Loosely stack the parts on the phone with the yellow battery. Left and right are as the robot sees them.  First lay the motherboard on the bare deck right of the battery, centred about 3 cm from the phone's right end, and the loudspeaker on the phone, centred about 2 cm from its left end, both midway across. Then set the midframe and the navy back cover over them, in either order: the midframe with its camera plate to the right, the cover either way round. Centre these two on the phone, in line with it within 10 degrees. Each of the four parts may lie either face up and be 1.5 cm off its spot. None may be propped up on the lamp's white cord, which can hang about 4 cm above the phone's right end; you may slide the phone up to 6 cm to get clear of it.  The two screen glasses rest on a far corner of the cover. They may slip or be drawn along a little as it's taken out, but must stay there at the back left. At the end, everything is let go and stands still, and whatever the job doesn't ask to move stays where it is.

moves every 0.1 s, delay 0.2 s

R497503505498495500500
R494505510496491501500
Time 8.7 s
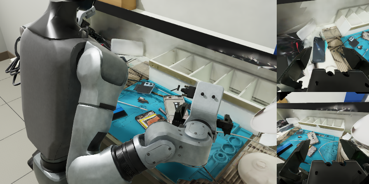C535 R539591364536529589592507461081e479590321 L464598484573562529542493410082e416589440

R490509516493485501500
R488511520491481502500
R487513522490479501500
R486514522489479500500
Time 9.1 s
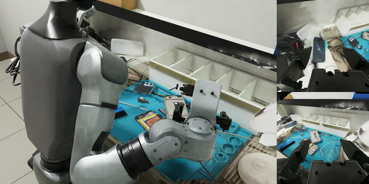C535 R537593368525534591596506472081e482589320 L464598484573562529542493410082e416589440

R486514521490480500500e523486493
R486514521490479499500e525485494
R485514522490479499500
R484514524490480499500
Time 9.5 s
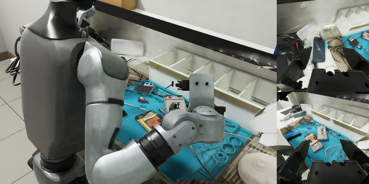C535 R533598376502547588600503497081e491586318 L464598484573562529542493410082e416589440

R483517524488481497500
R482520524487482497500
R479523526486483497500
R478525526485484496500
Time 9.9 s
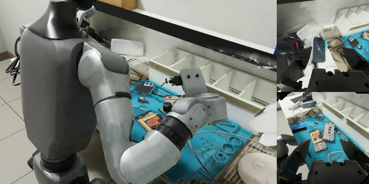C535 R527603385482558580598502521081e501582319 L464598484573562529542493410082e416589440

R483520517489489497500
R482521516488492496500
R481522519488492495500
R481521520487492494500
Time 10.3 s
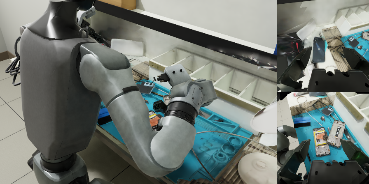C535 R521610393471569567593502538081e511581325 L464598484573562529542493410082e416589440

R482524515487494495500
R485522513488495495500
R487519512490496495500
R489516510492497496500
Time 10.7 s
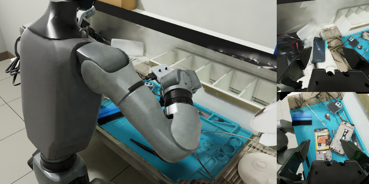C535 R514616401470579554589501547081e518582334 L464598484573562529542493410082e416589440

R492513507493498496500
R495509507495498496500
R497507506496498497500
R499506505497499497500
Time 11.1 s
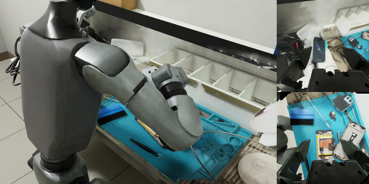C535 R509621405471584545586503551081e522584342 L464598484573562529542493410082e416589440

R500504505498499497500
R500503506498499497500
R500502507498499497500
R500502506498500497500
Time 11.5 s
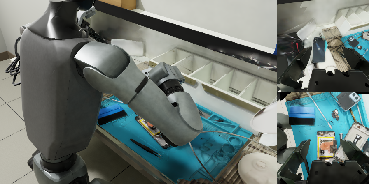C535 R507624406471587541585503553081e522585347 L464598484573562529542493410082e416589440

R502501504
R503500503
R504498503
R504497504
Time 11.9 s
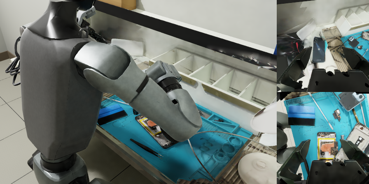C535 R507625407472588538584504553081e523585349 L464598484573562529542493410082e416589440

R504497504
R504497504
R503498503
R502499502
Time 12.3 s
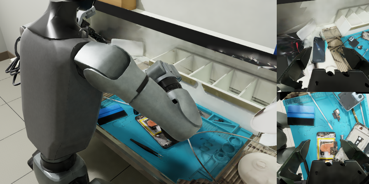C535 R507625407473588538585503553081e523585349 L464598484573562529542493410082e416589440

hold
hold
hold
hold
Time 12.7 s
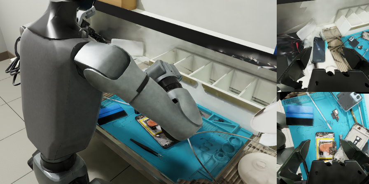C535 R508624407474588539585502553081e523585350 L464598484573562529542493410082e416589440

R498507505
R496514510502501500500
R497520508
R499522503
R500520501
R499517501
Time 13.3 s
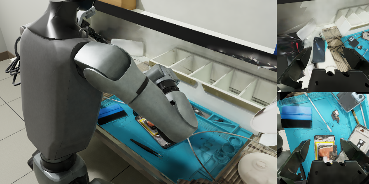C535 R507630410474588541586501552081e521588351 L464598484573562529542493410082e416589440

R499510500
R499505499
hold
hold
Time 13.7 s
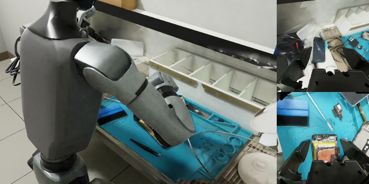C535 R507634410474588541585501552081e520589350 L464598484573562529542493410082e416589440

hold
hold
R499500499500499500480
R499500500500499500480
R500500500500500500488
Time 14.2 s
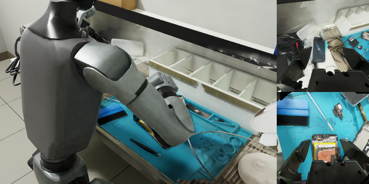C535 R507634410474588541585501552077e520589350 L464598484573562529542493410082e416589440

R500500500499500500490
R500500500500500500490
R500500500500500500490
R493500498
R487500496
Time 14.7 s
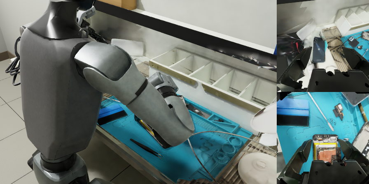C535 R506634410474588541585501553072e519589350 L464598484573562529542493410082e416589440

R482500495
R481500495
R488500497
R494500498
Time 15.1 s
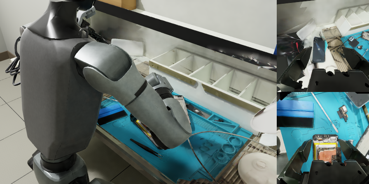C535 R502634409474588541585501552072e518591350 L464598484573562529542493410082e416589440

R498500500500500500514
R498499500500500500509
R498500500500500500507
hold
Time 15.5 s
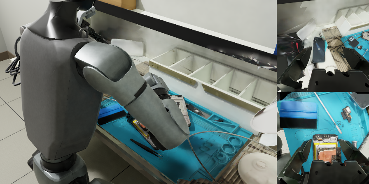C535 R501634409474588541585501552076e518591350 L464598484573562529542493410082e416589440

hold
hold
R500487499
R501475499
R507475493
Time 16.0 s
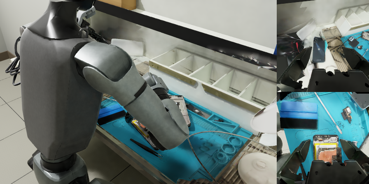C535 R500634409475588541585501552080e518591350 L464598484573562529542493410082e416589440

R511485487
R513493486499500501500
R510493492
R508495493501499501494
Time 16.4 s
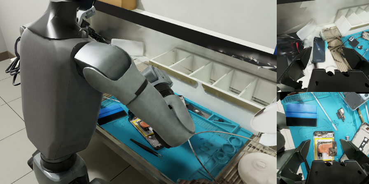C535 R504628406476588540586500552080e520588348 L464598484573562529542493410082e416589440

R507497494501499501494
R506498495
R506499496
R506500496
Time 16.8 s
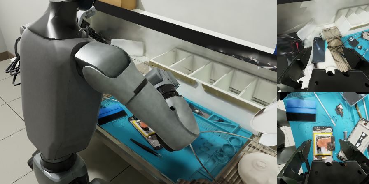C535 R507626403475588541585500553075e521586344 L464598484573562529542493410082e416589440

R506499496
R506499496
R505499497
R503499499
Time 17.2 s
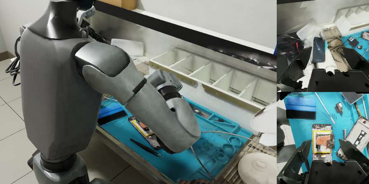C535 R508627401475588541585499553075e521585341 L464598484573562529542493410082e416589440

R502499499
R502500499
R502500499
hold
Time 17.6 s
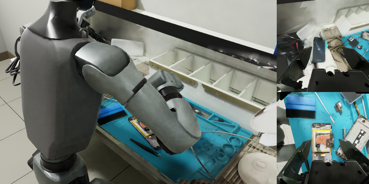C535 R509626401475588541585499553075e521584341 L464598484573562529542493410082e416589440

hold
hold
hold
hold
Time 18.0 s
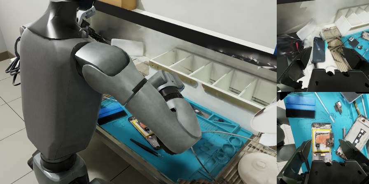C535 R509626401475588541585500553075e521584340 L464598484573562529542493410082e416589440

R501509500
R502518499499500501500
R502521500
R502519501
R500511501
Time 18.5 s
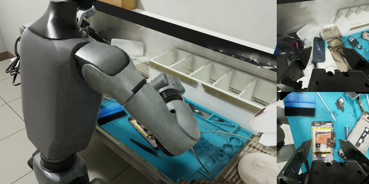C535 R509630400473588540585502553075e520585340 L464598484573562529542493410082e416589440

R500506500
hold
hold
hold
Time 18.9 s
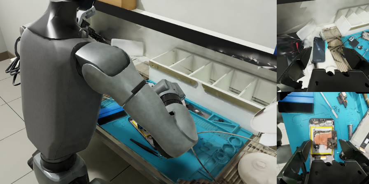C535 R509633400473588540585503553075e519586340 L464598484573562529542493410082e416589440

hold
R500501500500500499479
R500501500500500500479
R502501500501501499488
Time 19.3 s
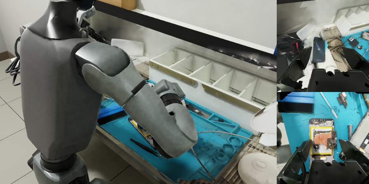C535 R509633400472587540585503553071e519586340 L464598484573562529542493410082e416589440

R502501500500501499491
R502501500500501499491
R502501499499501499491
R503491498
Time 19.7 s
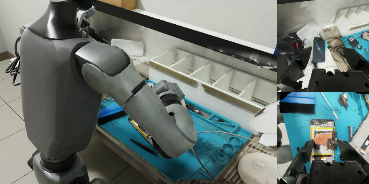C535 R508633401472587540584502554064e519586339 L464598484573562529542493410082e416589440

R503480496
R506479486
R507482479501500502490
R505490482
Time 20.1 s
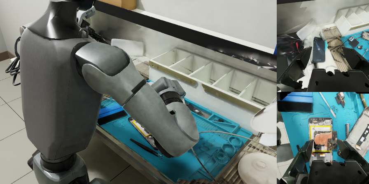C535 R511630398476589539585500552064e519584337 L464598484573562529542493410082e416589440

R504490489504499502490
R504493489503499501490
R504495487
R504495491
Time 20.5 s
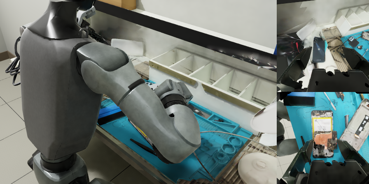C535 R513629392475588540586501551064e518580331 L464598484573562529542493410082e416589440

R503496493
R503496494
R502496495
R502496495
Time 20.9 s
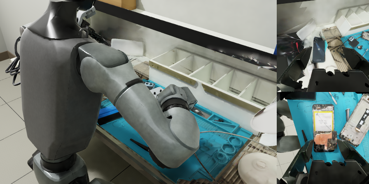C535 R515628387476588540586500551064e516577327 L464598484573562529542493410082e416589440

R502497495
R502497494
R501497495
R500497498
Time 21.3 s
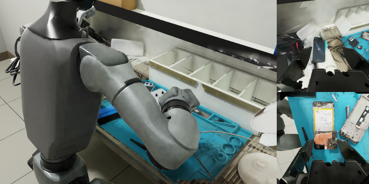C535 R516628385476588540586500551064e515576325 L464598484573562529542493410082e416589440

R499497500
R499497500
R499497500
R499497500
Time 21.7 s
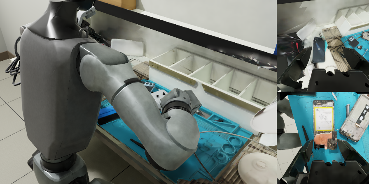C535 R517628384476588541586500551064e514575324 L464598484573562529542493410082e416589440

R499498500
hold
hold
hold
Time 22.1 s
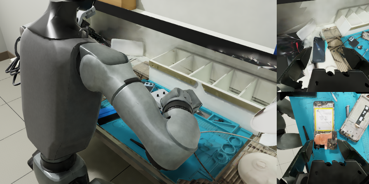C535 R516627384475588541586501551064e514575324 L464598484573562529542493410082e416589440

hold
R500508501
R500516501
R499519500
R500517499
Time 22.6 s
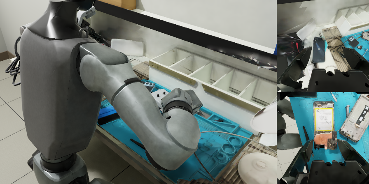C535 R516628384474587541586502551064e514575324 L464598484573562529542493410082e416589440

R500510500
R500505501
R500502501500499499514
R500502501500499500508
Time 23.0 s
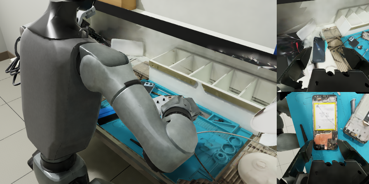C535 R516633384473587541586502551064e514577325 L464598484573562529542493410082e416589440

hold
hold
hold
hold
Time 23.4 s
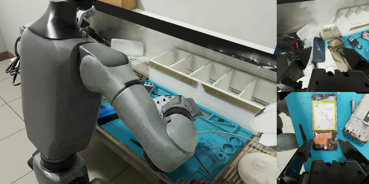C535 R516633384473587541586502551072e514578325 L464598484573562529542493410082e416589440

hold
R499486501500501500500
R498471503500502500500
R496467516502510500494
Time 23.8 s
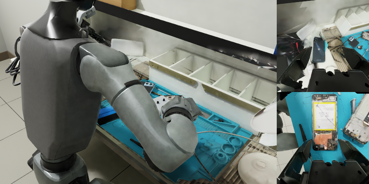C535 R516633384474588540586502552072e514578326 L464598484573562529542493410082e416589440

R493474527503517502494
R491487532503521502490
R491497528500523502493
R488505525499522503491
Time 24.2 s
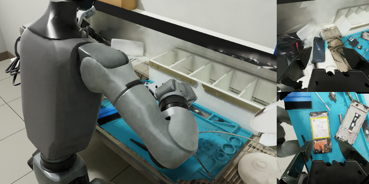C535 R515624392480586547591499541065e516580329 L464598484573562529542493410082e416589440

R490506524498522502494
R491507524498522501491
R490505525498521502494
R485502526500521504491
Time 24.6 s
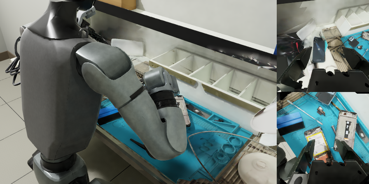C535 R513623404493583555599499514053e515592343 L464598484573562529542493410082e416589440

R482500531502522505493
R487500531502522503491
R490502530501521501494e493504525
R489502530502520501491e493503524
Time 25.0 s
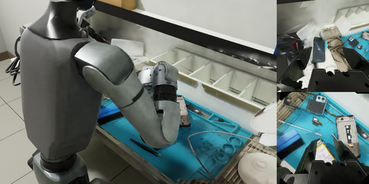C535 R509625416509582556599500484041e512597356 L464598484573562529542493410082e416589440

R489503527502518501493
R491502521501513501500
R496500518501511499494
R497500516501510498495
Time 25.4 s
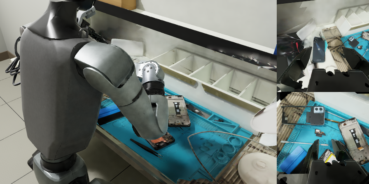C535 R506625425519582555594502465032e508599363 L464598484573562529542493410082e416589440

R496500515501509499500
R497499512501507498500
R497498511501505499500
R497498508501503499500
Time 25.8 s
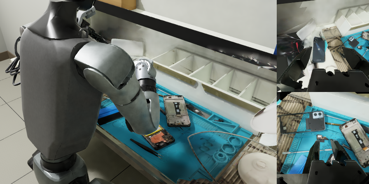C535 R505626430527581552588500453027e504600368 L464598484573562529542493410082e416589440

R497498508501502499500
R496498508502502500500
R495498510502503500500
R495498509502503500500
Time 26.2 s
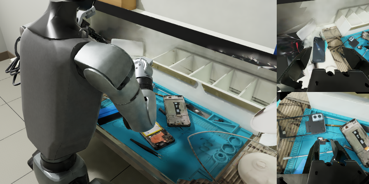C535 R505626432531581550585499448027e502600371 L464598484573562529542493410082e416589440

R495497507
R497497504
R497497504
R497497504
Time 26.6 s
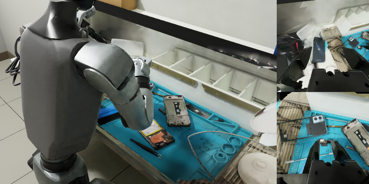C535 R505627433533580550583500445027e501600372 L464598484573562529542493410082e416589440

R496497503
R497497502
R498498502
R498498502
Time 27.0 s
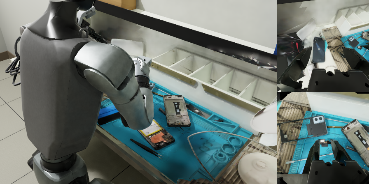C535 R505626434533580550584500445027e501600372 L464598484573562529542493410082e416589440

R498499501
hold
hold
hold
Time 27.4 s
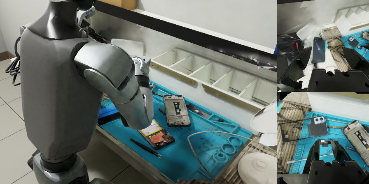C535 R504626434533580551584500446027e501600372 L464598484573562529542493410082e416589440

hold
R499512502500499500500
R497524503500497500500
R500528501
R502524499
R502514499
R503507498
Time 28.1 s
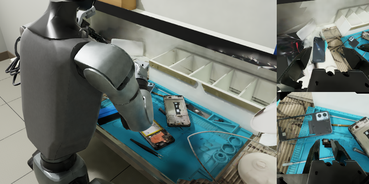C535 R502633435530580552586501449027e501600371 L464598484573562529542493410082e416589440

R503503498
R503503498
R503503498
R503503498
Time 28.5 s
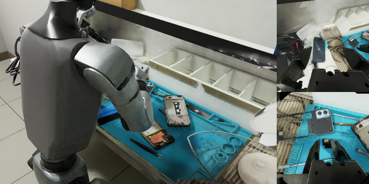C535 R503634436530579552586501448027e501600371 L464598484573562529542493410082e416589440

R503503498498501499472
R502502498498501499472
R500503497498500500485
R500503498499500500486
R500502498499500500486
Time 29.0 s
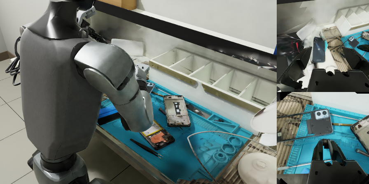C535 R503634436532579552585500448013e501600371 L464598484573562529542493410082e416589440

R500502498499500500486
R500488496499498500490
R499473495499496500490
R497470490501489501490
R494474488504482502490
R494484484503478501490
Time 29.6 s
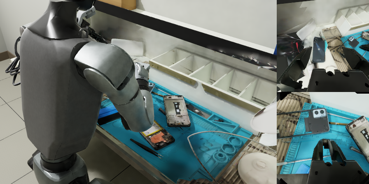C535 R504630433530581550588497452013e503600370 L464598484573562529542493410082e416589440

R490488484503476502490e518496481
R489491484503476503490
R491492483504476502490
R491492483504476502490
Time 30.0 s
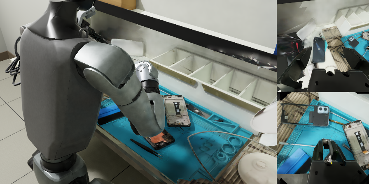C535 R503628426518581555596498473013e508598364 L464598484573562529542493410082e416589440

R492492484504477501490
R494492484504478501490e526477477
R494493486504480501490e524475479
R493492493504484501490
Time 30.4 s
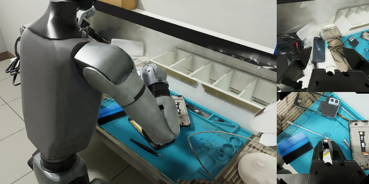C535 R501628417499582557600500501013e515594356 L464598484573562529542493410082e416589440

R491492498505487502490
R495493498504489501490
R497493498504490500490
R496493499504491500490
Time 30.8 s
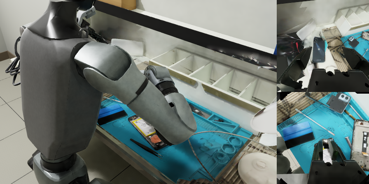C535 R500628412487582556598502519013e521588350 L464598484573562529542493410082e416589440

R498493501504492500490
R498493501504493500490
R499493500504493500490
R498493501504494500490
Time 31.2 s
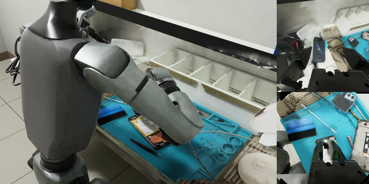C535 R499628409481582555596503529013e523584347 L464598484573562529542493410082e416589440

R499494503504496500490
R498494505504498500490
R500494505504499499490
R499494505504499499490
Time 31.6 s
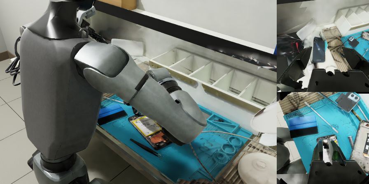C535 R499627408478581554594503534013e524582345 L464598484573562529542493410082e416589440

R500494506504499499490
R500495505
R501497503
R501498501
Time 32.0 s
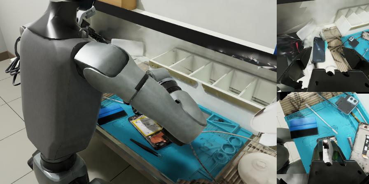C535 R499626409478580556594502535013e524582345 L464598484573562529542493410082e416589440

hold
hold
hold
hold
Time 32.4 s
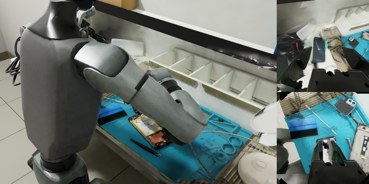C535 R499626409478580556594501535013e524582345 L464598484573562529542493410082e416589440

R500507501
R499515501
R498519500
R498518499
R499511499
R499506499
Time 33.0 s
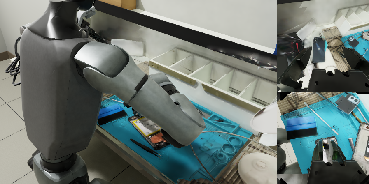C535 R499630410478579557594500535013e523583344 L464598484573562529542493410082e416589440

R498503498499500501514
R499503498499500501511
R499503498499500501508
R499503498
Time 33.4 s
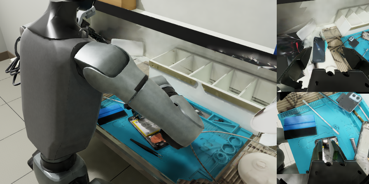C535 R499631410478579557594500535019e523584344 L464598484573562529542493410082e416589440

R499502498
hold
R499487501499499500540
R499473502499498500540
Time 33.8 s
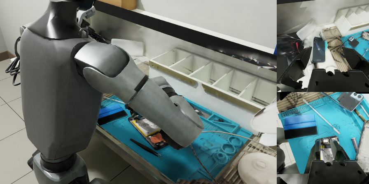C535 R499632409478579557594501535023e523583345 L464598484573562529542493410082e416589440

R498469515498492499540
R498475525497486497525
R498488533495482496513
R499501530493482496500
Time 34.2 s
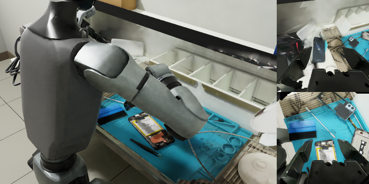C535 R499622416476579556590497544077e526580352 L464598484573562529542493410082e416589440

R501507533495482494500
R502507535496482494500
R502505537497481494500 L503513505501499503500
R504505538498481493500 L505526511501499507500
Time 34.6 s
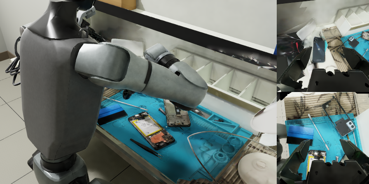C535 R497622426468584544578497562080e527576367 L464598484573562529542493410082e416590440

R505504537499482493500 L507537515502498510500
R506503536500483493500 L506539517502498511500
R506501527500488495500 L505530512502498508500
R506499524501490495500 L504526512502499508500
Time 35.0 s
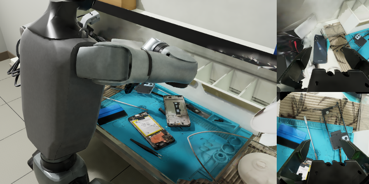C535 R496624438465587534561494579080e524571381 L466607487568567530544496410082e418591440

R506498521501492496500 L504523511502499507500
R503497521502491496500 L504522510502499507500
R506497518502493496500 L503519508501499506500
R505496514502495497500 L503512506501499504500
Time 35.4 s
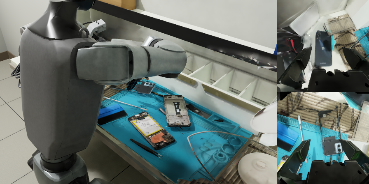C535 R497625446464589528548492587080e518569389 L467617491561573532545502411082e421593440

R504496511501497498500 L502510505501499503500
R504495509501498498500 L502509505501499503500
R503495509501498498500 L502508505
R502495509502498498500 L503507504502500502500
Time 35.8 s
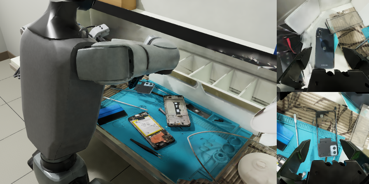C535 R497625449464590526543491590080e515569392 L468621492557575533546503411082e423594440

R503496508 L503506503502500502500
R503495508502498498500 L503505504
R503495508 L502505505501500502500
R502495507 L502504503
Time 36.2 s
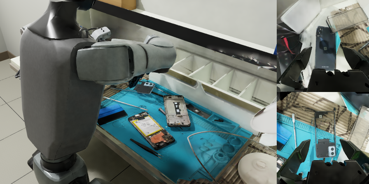C535 R497625451464590525541491591080e513569394 L468624494555576534547505412082e424594440

R503495505 L502502502
R502495504 L502500501
R501495504 L502499501
R501495504 L502498501
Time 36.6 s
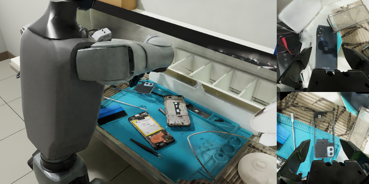C535 R497625452465590525540490591080e512569395 L468626494554577534547506412082e425594440

R501497503 L502498501
R501498502 L501498501
hold
hold
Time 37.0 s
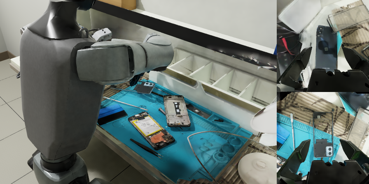C535 R498624452465590526540489591080e512569395 L469626494554577534547506412082e425594440

hold
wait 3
R500510499 L499512501
R501520498499499500500 L498524501
R502523498 L497528501
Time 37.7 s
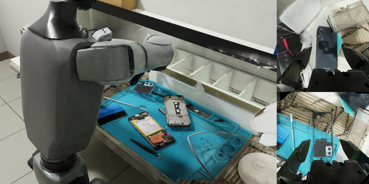C535 R498624453465590526540489591080e511569395 L469625494554577534546507412082e425594440

R505520498 L497523501
R504516498 L498516501
R504515498 L497515500
R503510498 L497510500
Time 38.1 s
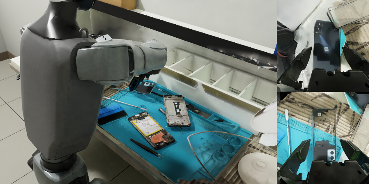C535 R497630452464590525539490592080e507572397 L469633495555576534546507412082e426596438

R504506498 L498506500
R503503498 L498504500
R503503498 L498504499
R501503497 L497503499
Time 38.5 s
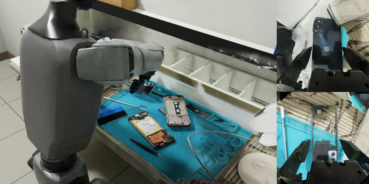C535 R497633453465590526539489591080e505574397 L469635495555576535546507412082e427597438

R500503498 L497503499
R500502498499500500481 L497503499500499501484
R501502499500501500481 L497503499500499501484
R502501499500501500489 L497503499500499501489
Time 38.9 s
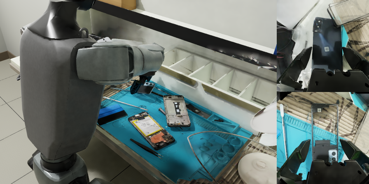C535 R498633452465590525539490592077e505574397 L469635495555576535546507411080e427597438

R501501499500501500490 L497503499499499501489
R500501499500500500490 L498503499499499501489
R500501500500500500491 L498503499
R500488499 L498498499501499505490
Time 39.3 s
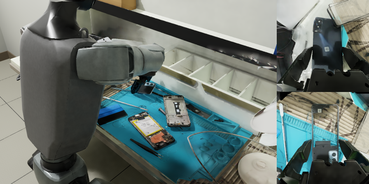C535 R498633452465590526539489591071e506574397 L469635495555576535546507412077e427597438

R501475499 L499494499502499510490
R500467489500503501490 L500490498503498514490
R493465482500504503490 L501486498504499516490
R492474483500504504490 L502487499503499511490
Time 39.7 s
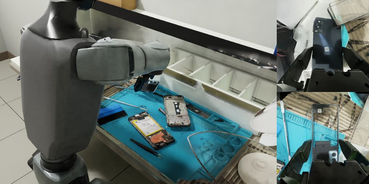C535 R501629451468591525541489591071e511571395 L468635495549579537547512413077e427597438

R491484479501505504490 L500489501503500509490
R496491473502508504490 L498490502503500507490
R501493467501509503490 L497489503503500507490
R499493467502509503490 L495490505502500504490
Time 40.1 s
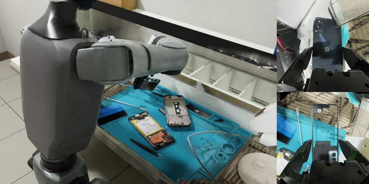C535 R503624441469591527550491586071e522568385 L467632494534585540547522414077e429595440

R498493467502509504490e515508465 L494491506502501502490
R500493468503509504490e512509464 L495492507
R502490470504510502490 L495492507
R504489470504510501490 L495491506501502498490
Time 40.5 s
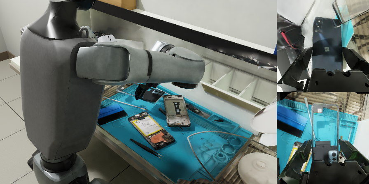C535 R504625428469591528560495580071e528569374 L464631495529586541546525415077e428594442

R502491469503509502490 L495491506500503497490
R503492469503509502490 L498487502498505493490
R502492469504509502490 L501483499497507490490
R503493470504509502490 L503480497496508488490
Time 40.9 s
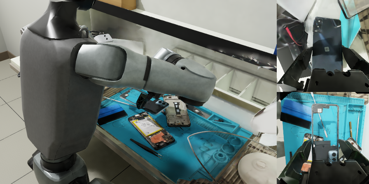C535 R507625414473591532570496571071e530570360 L460631496528587541546526415077e425593442

R504493469504509502490 L504476497496510486490
R504492470505509502490 L503474495495511485490
R503493475504508502490 L503476495495510486490
R500493482505506502490 L506475488494513486490
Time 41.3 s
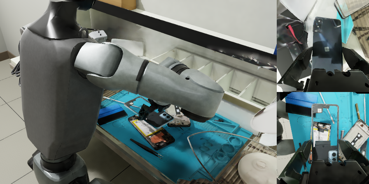C535 R510625400476591535580498560071e529567345 L457627495539586533542515410077e420590441

R500493486505505502490 L509473482493515485490
R501494491503503501490 L516476473496517488490
R498494501504500501490 L524479467499519490490
R497495505503499500490 L525483467500517493490
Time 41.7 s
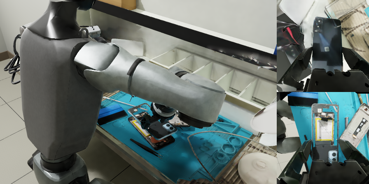C535 R512625391478590538585498552071e526561335 L457622490553582520532502405077e415588441

R498496503 L524486469500515494490
R499496502 L522488472500513495490
R499497502 L520491474500513496490
R499498501 L517492478500511497490
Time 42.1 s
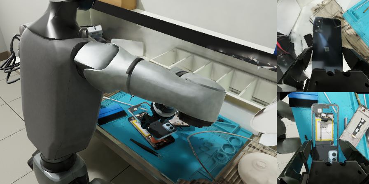C535 R511624391478589540585497552071e526560334 L463618480560579509516500401077e413589439

L514493482500509497490
L510493487500506497490
L509494489500506497490
L509494490500506497490
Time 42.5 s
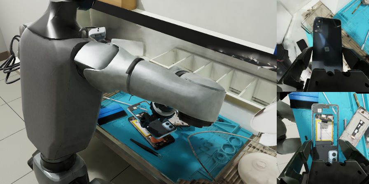C535 R511623392478589541585497553071e526560334 L467617473561579504506500400077e413589438

L509494490500506497490
L509494490500506497490
L509494490500505497490
L508494490499505497490
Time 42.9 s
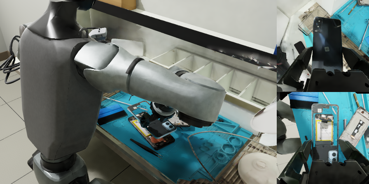C535 R511623392478589541585497553071e526560334 L468617471562578502503500400077e413590438

L507494491499505498490
L506495493500504498490
L505495495500504498490
L505494497501503498490
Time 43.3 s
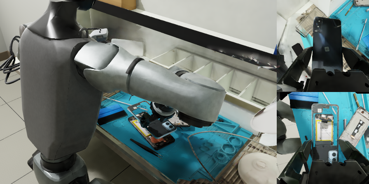C535 R511623392478589541585497553071e526560334 L469617468562578499500499400077e413590437

L504494498500503498490
L504494498500503498490
L504494498500502498490
L503495499
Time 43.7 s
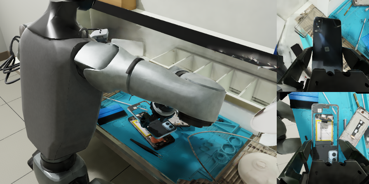C535 R511623392478589541585497553071e526560334 L470617468562578499499499400077e413590437

L502496500
L502497500
hold
hold
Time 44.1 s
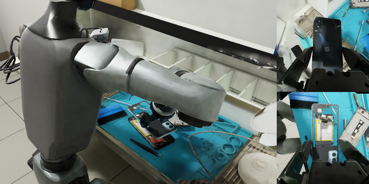C535 R511623392478589541585497553071e526560334 L471616468564577498498499400077e413590438

hold
hold
R500511502 L505501492500505499490
R501522503500499500490 L510502485500509499490
R503526501 L517504474500515498490
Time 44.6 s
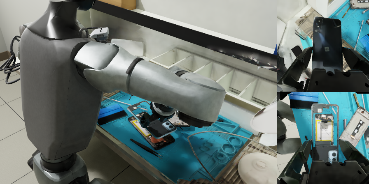C535 R511624392478588541585497553071e526561334 L471615467564577498497500400077e413590438

R505523499 L522505466499519498490
R502513499 L524505462499521498490
R502506500 L525505461499521499490
R501502499 L516505473499514499490
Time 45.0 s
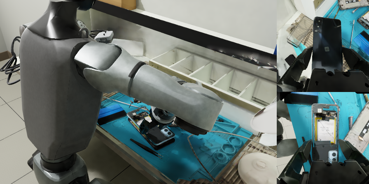C535 R511631392477588541585498553071e526565336 L477616459564576487480500402077e414591438

R501502500500499499514 L516506472499515499490
R501502500500499499509 L518506469499517499490
R501502500500499499506 L516504475499513499490
R501487500 L515505473499514499490
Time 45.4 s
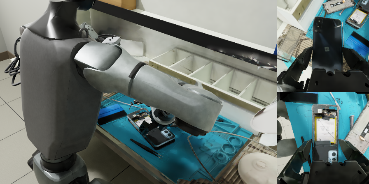C535 R511632392477588541585498553076e526566336 L483617449561575475462500408077e418592439

R501472500 L518505470499516499490
R498474500 L515504477500513499490
R503475495502500504500 L512506479499512500490
R512474489503501506500 L513506478499512500490
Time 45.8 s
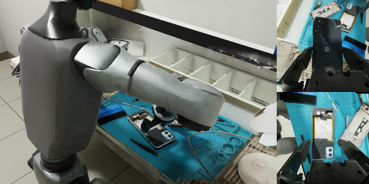C535 R512627392479589541584495554079e526562335 L489618440557573463446500416077e423593440

R520469487505501505500 L516504476500514499490
R519474491508500507500 L514506477500512500490
R520481491508500506500 L512506480500511500490
R520486492508500505500 L510505483499509500490e512498504
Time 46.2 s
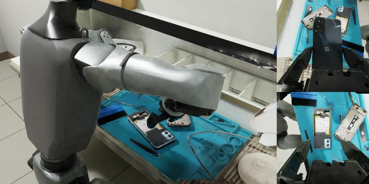C535 R518618386474587543585499553079e522550330 L494619431551572453433499426077e428593442

R516489492505500505500 L508503487500508500490e510497504
R514492492504501504500 L506502488499506500490
R510495495502501503500 L505501491499504500490
R509496494502502502500 L505501492499503499490
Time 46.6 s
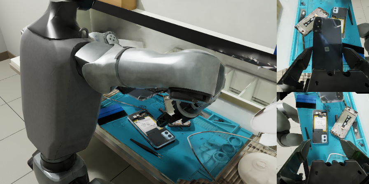C535 R523614383470582548584500554079e520545329 L497620427546573450427499432077e432593443

R509496495 L505500493499503499490
R509496495502502502500 L505500493499503499490
R509496496 L505500494500503499490
R509497495 L505500494500503499490
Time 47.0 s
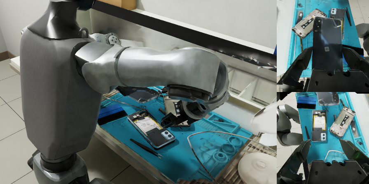C535 R525613382468581550584500554079e520544329 L498621425544572447425498434077e433593443

R508497495501502502500 L505500494500503499490
R508497495 L505500495500503499490
R506497497 L504500496
R504498498 L503500497
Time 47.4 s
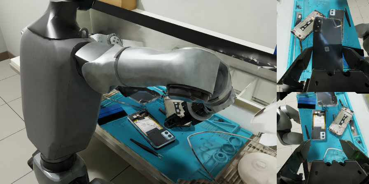C535 R527612380466579551584501554079e519544329 L499621424543572446423498436077e434594443

R503499499 L502499498
R504499499 L503499498
R504499499 L502499499
R504499499
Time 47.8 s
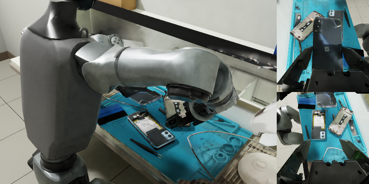C535 R527612380466579551584501554079e519544329 L499621423543572445422498437077e435594443

R503499499
hold
hold
hold
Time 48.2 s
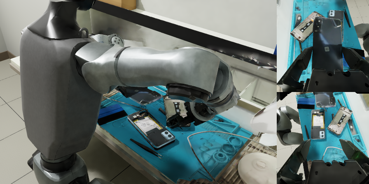C535 R528612380467579551585502553079e519544329 L499621423543572445422499437077e435594442

hold
L505502486501501501490
L509505473501503501490
L512507464502504502490
L512509463503503502490
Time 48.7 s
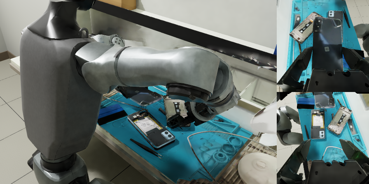C535 R528611379467579551585502553079e519544329 L501621418542572444420499439077e438595441

L509508468503503503490
L509509469503503503490
L510509467503503503490
L509509470502502502490
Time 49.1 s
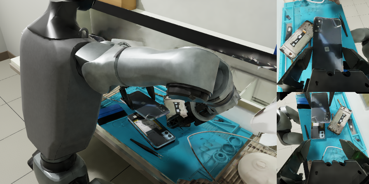C535 R528611379467579551585502552079e519544329 L505623407538574444418499443077e445597438

L507515477503501502490
L506520483503501502490
L503521489
L501519496
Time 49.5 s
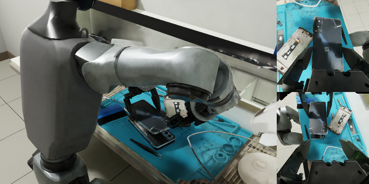C535 R528611379467579551585502552079e519544329 L508626397535576445416499445077e451598434

L500512499
L500506499
L500502498500500500514
L499502499500500500505
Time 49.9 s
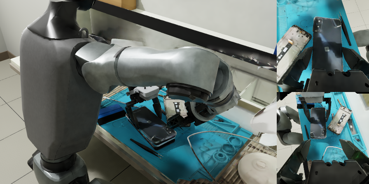C535 R528611379467579551585502552079e519544329 L509631396534577446416499446077e452599432

L499502499
L499502499
hold
hold
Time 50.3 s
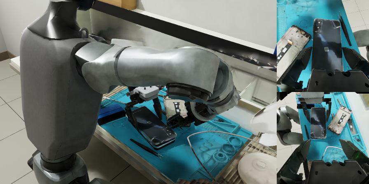C535 R528611379467579551585502552079e519544329 L509631396534577446416499446081e452600432

L499488501
L500476502
L499466514497500499500
L496465526494499498500
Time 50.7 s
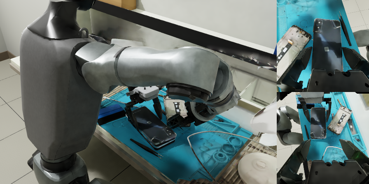C535 R528611379467579551585502552079e519544329 L509630396534577446416500446081e452599432

L495472530492500497500
L498477525493501496500
L499483519494501496500
L498488516495500498500
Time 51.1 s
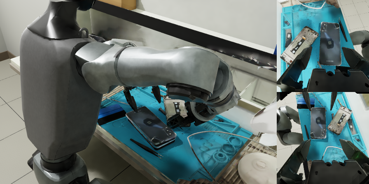C535 R528611379467579551585502552079e519544329 L508619405537573442416500446081e450595438

L499490513496501498500
L499493508497501499500
L499494507497500499500
L499494507
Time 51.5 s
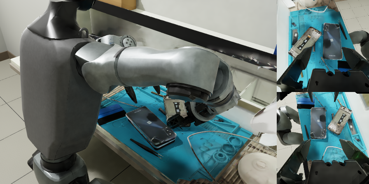C535 R528611379467579551585502552079e519544329 L508616410538570440416499446081e448594440

L499494508497500499500
L499495508
L500494508497500499500
L499495507
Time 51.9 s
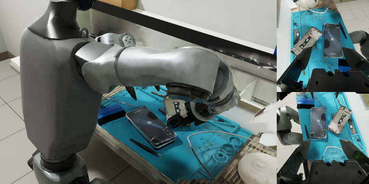C535 R528611379467579551585502552079e519544329 L508615412539569439416499446081e447594441

L499496504e497495506
L500497502e497495505
L500498500
L500498499
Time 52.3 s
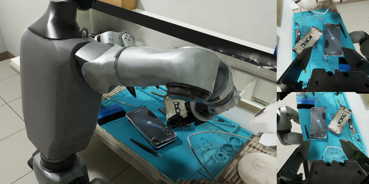C535 R528611379467579551585502552079e519544329 L507614414539568438416499446081e446593442

L500497500
L500498501
L501498501
hold
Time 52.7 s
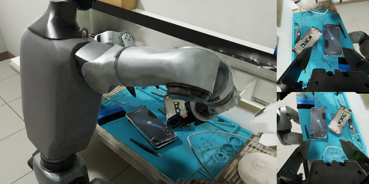C535 R528611379467579551585502552079e519544329 L507614414539567437416498446081e445592443

hold
hold
hold
hold
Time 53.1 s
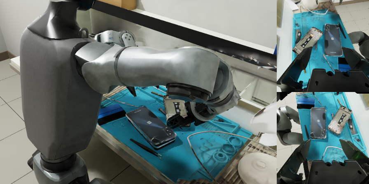C535 R528611379467579551585502552079e519544329 L507614414539567437416498446081e446592443

hold
hold
hold
hold
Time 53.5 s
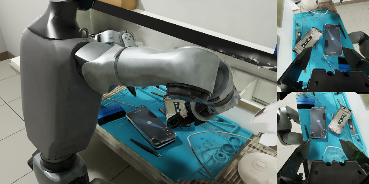C535 R528611379467579551585502552079e519544329 L507614414539567437416498446081e446592443

hold
hold
hold
hold
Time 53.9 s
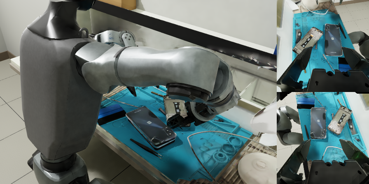C535 R528611379467579551585502552079e519544329 L507614414539567437416498446081e446592443

hold
hold
hold
hold
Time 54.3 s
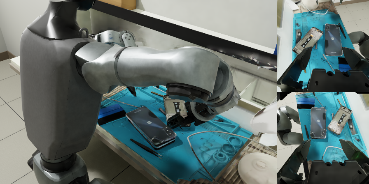C535 R528611379467579551585502552079e519544329 L507614414539567437416498446081e446592443

done
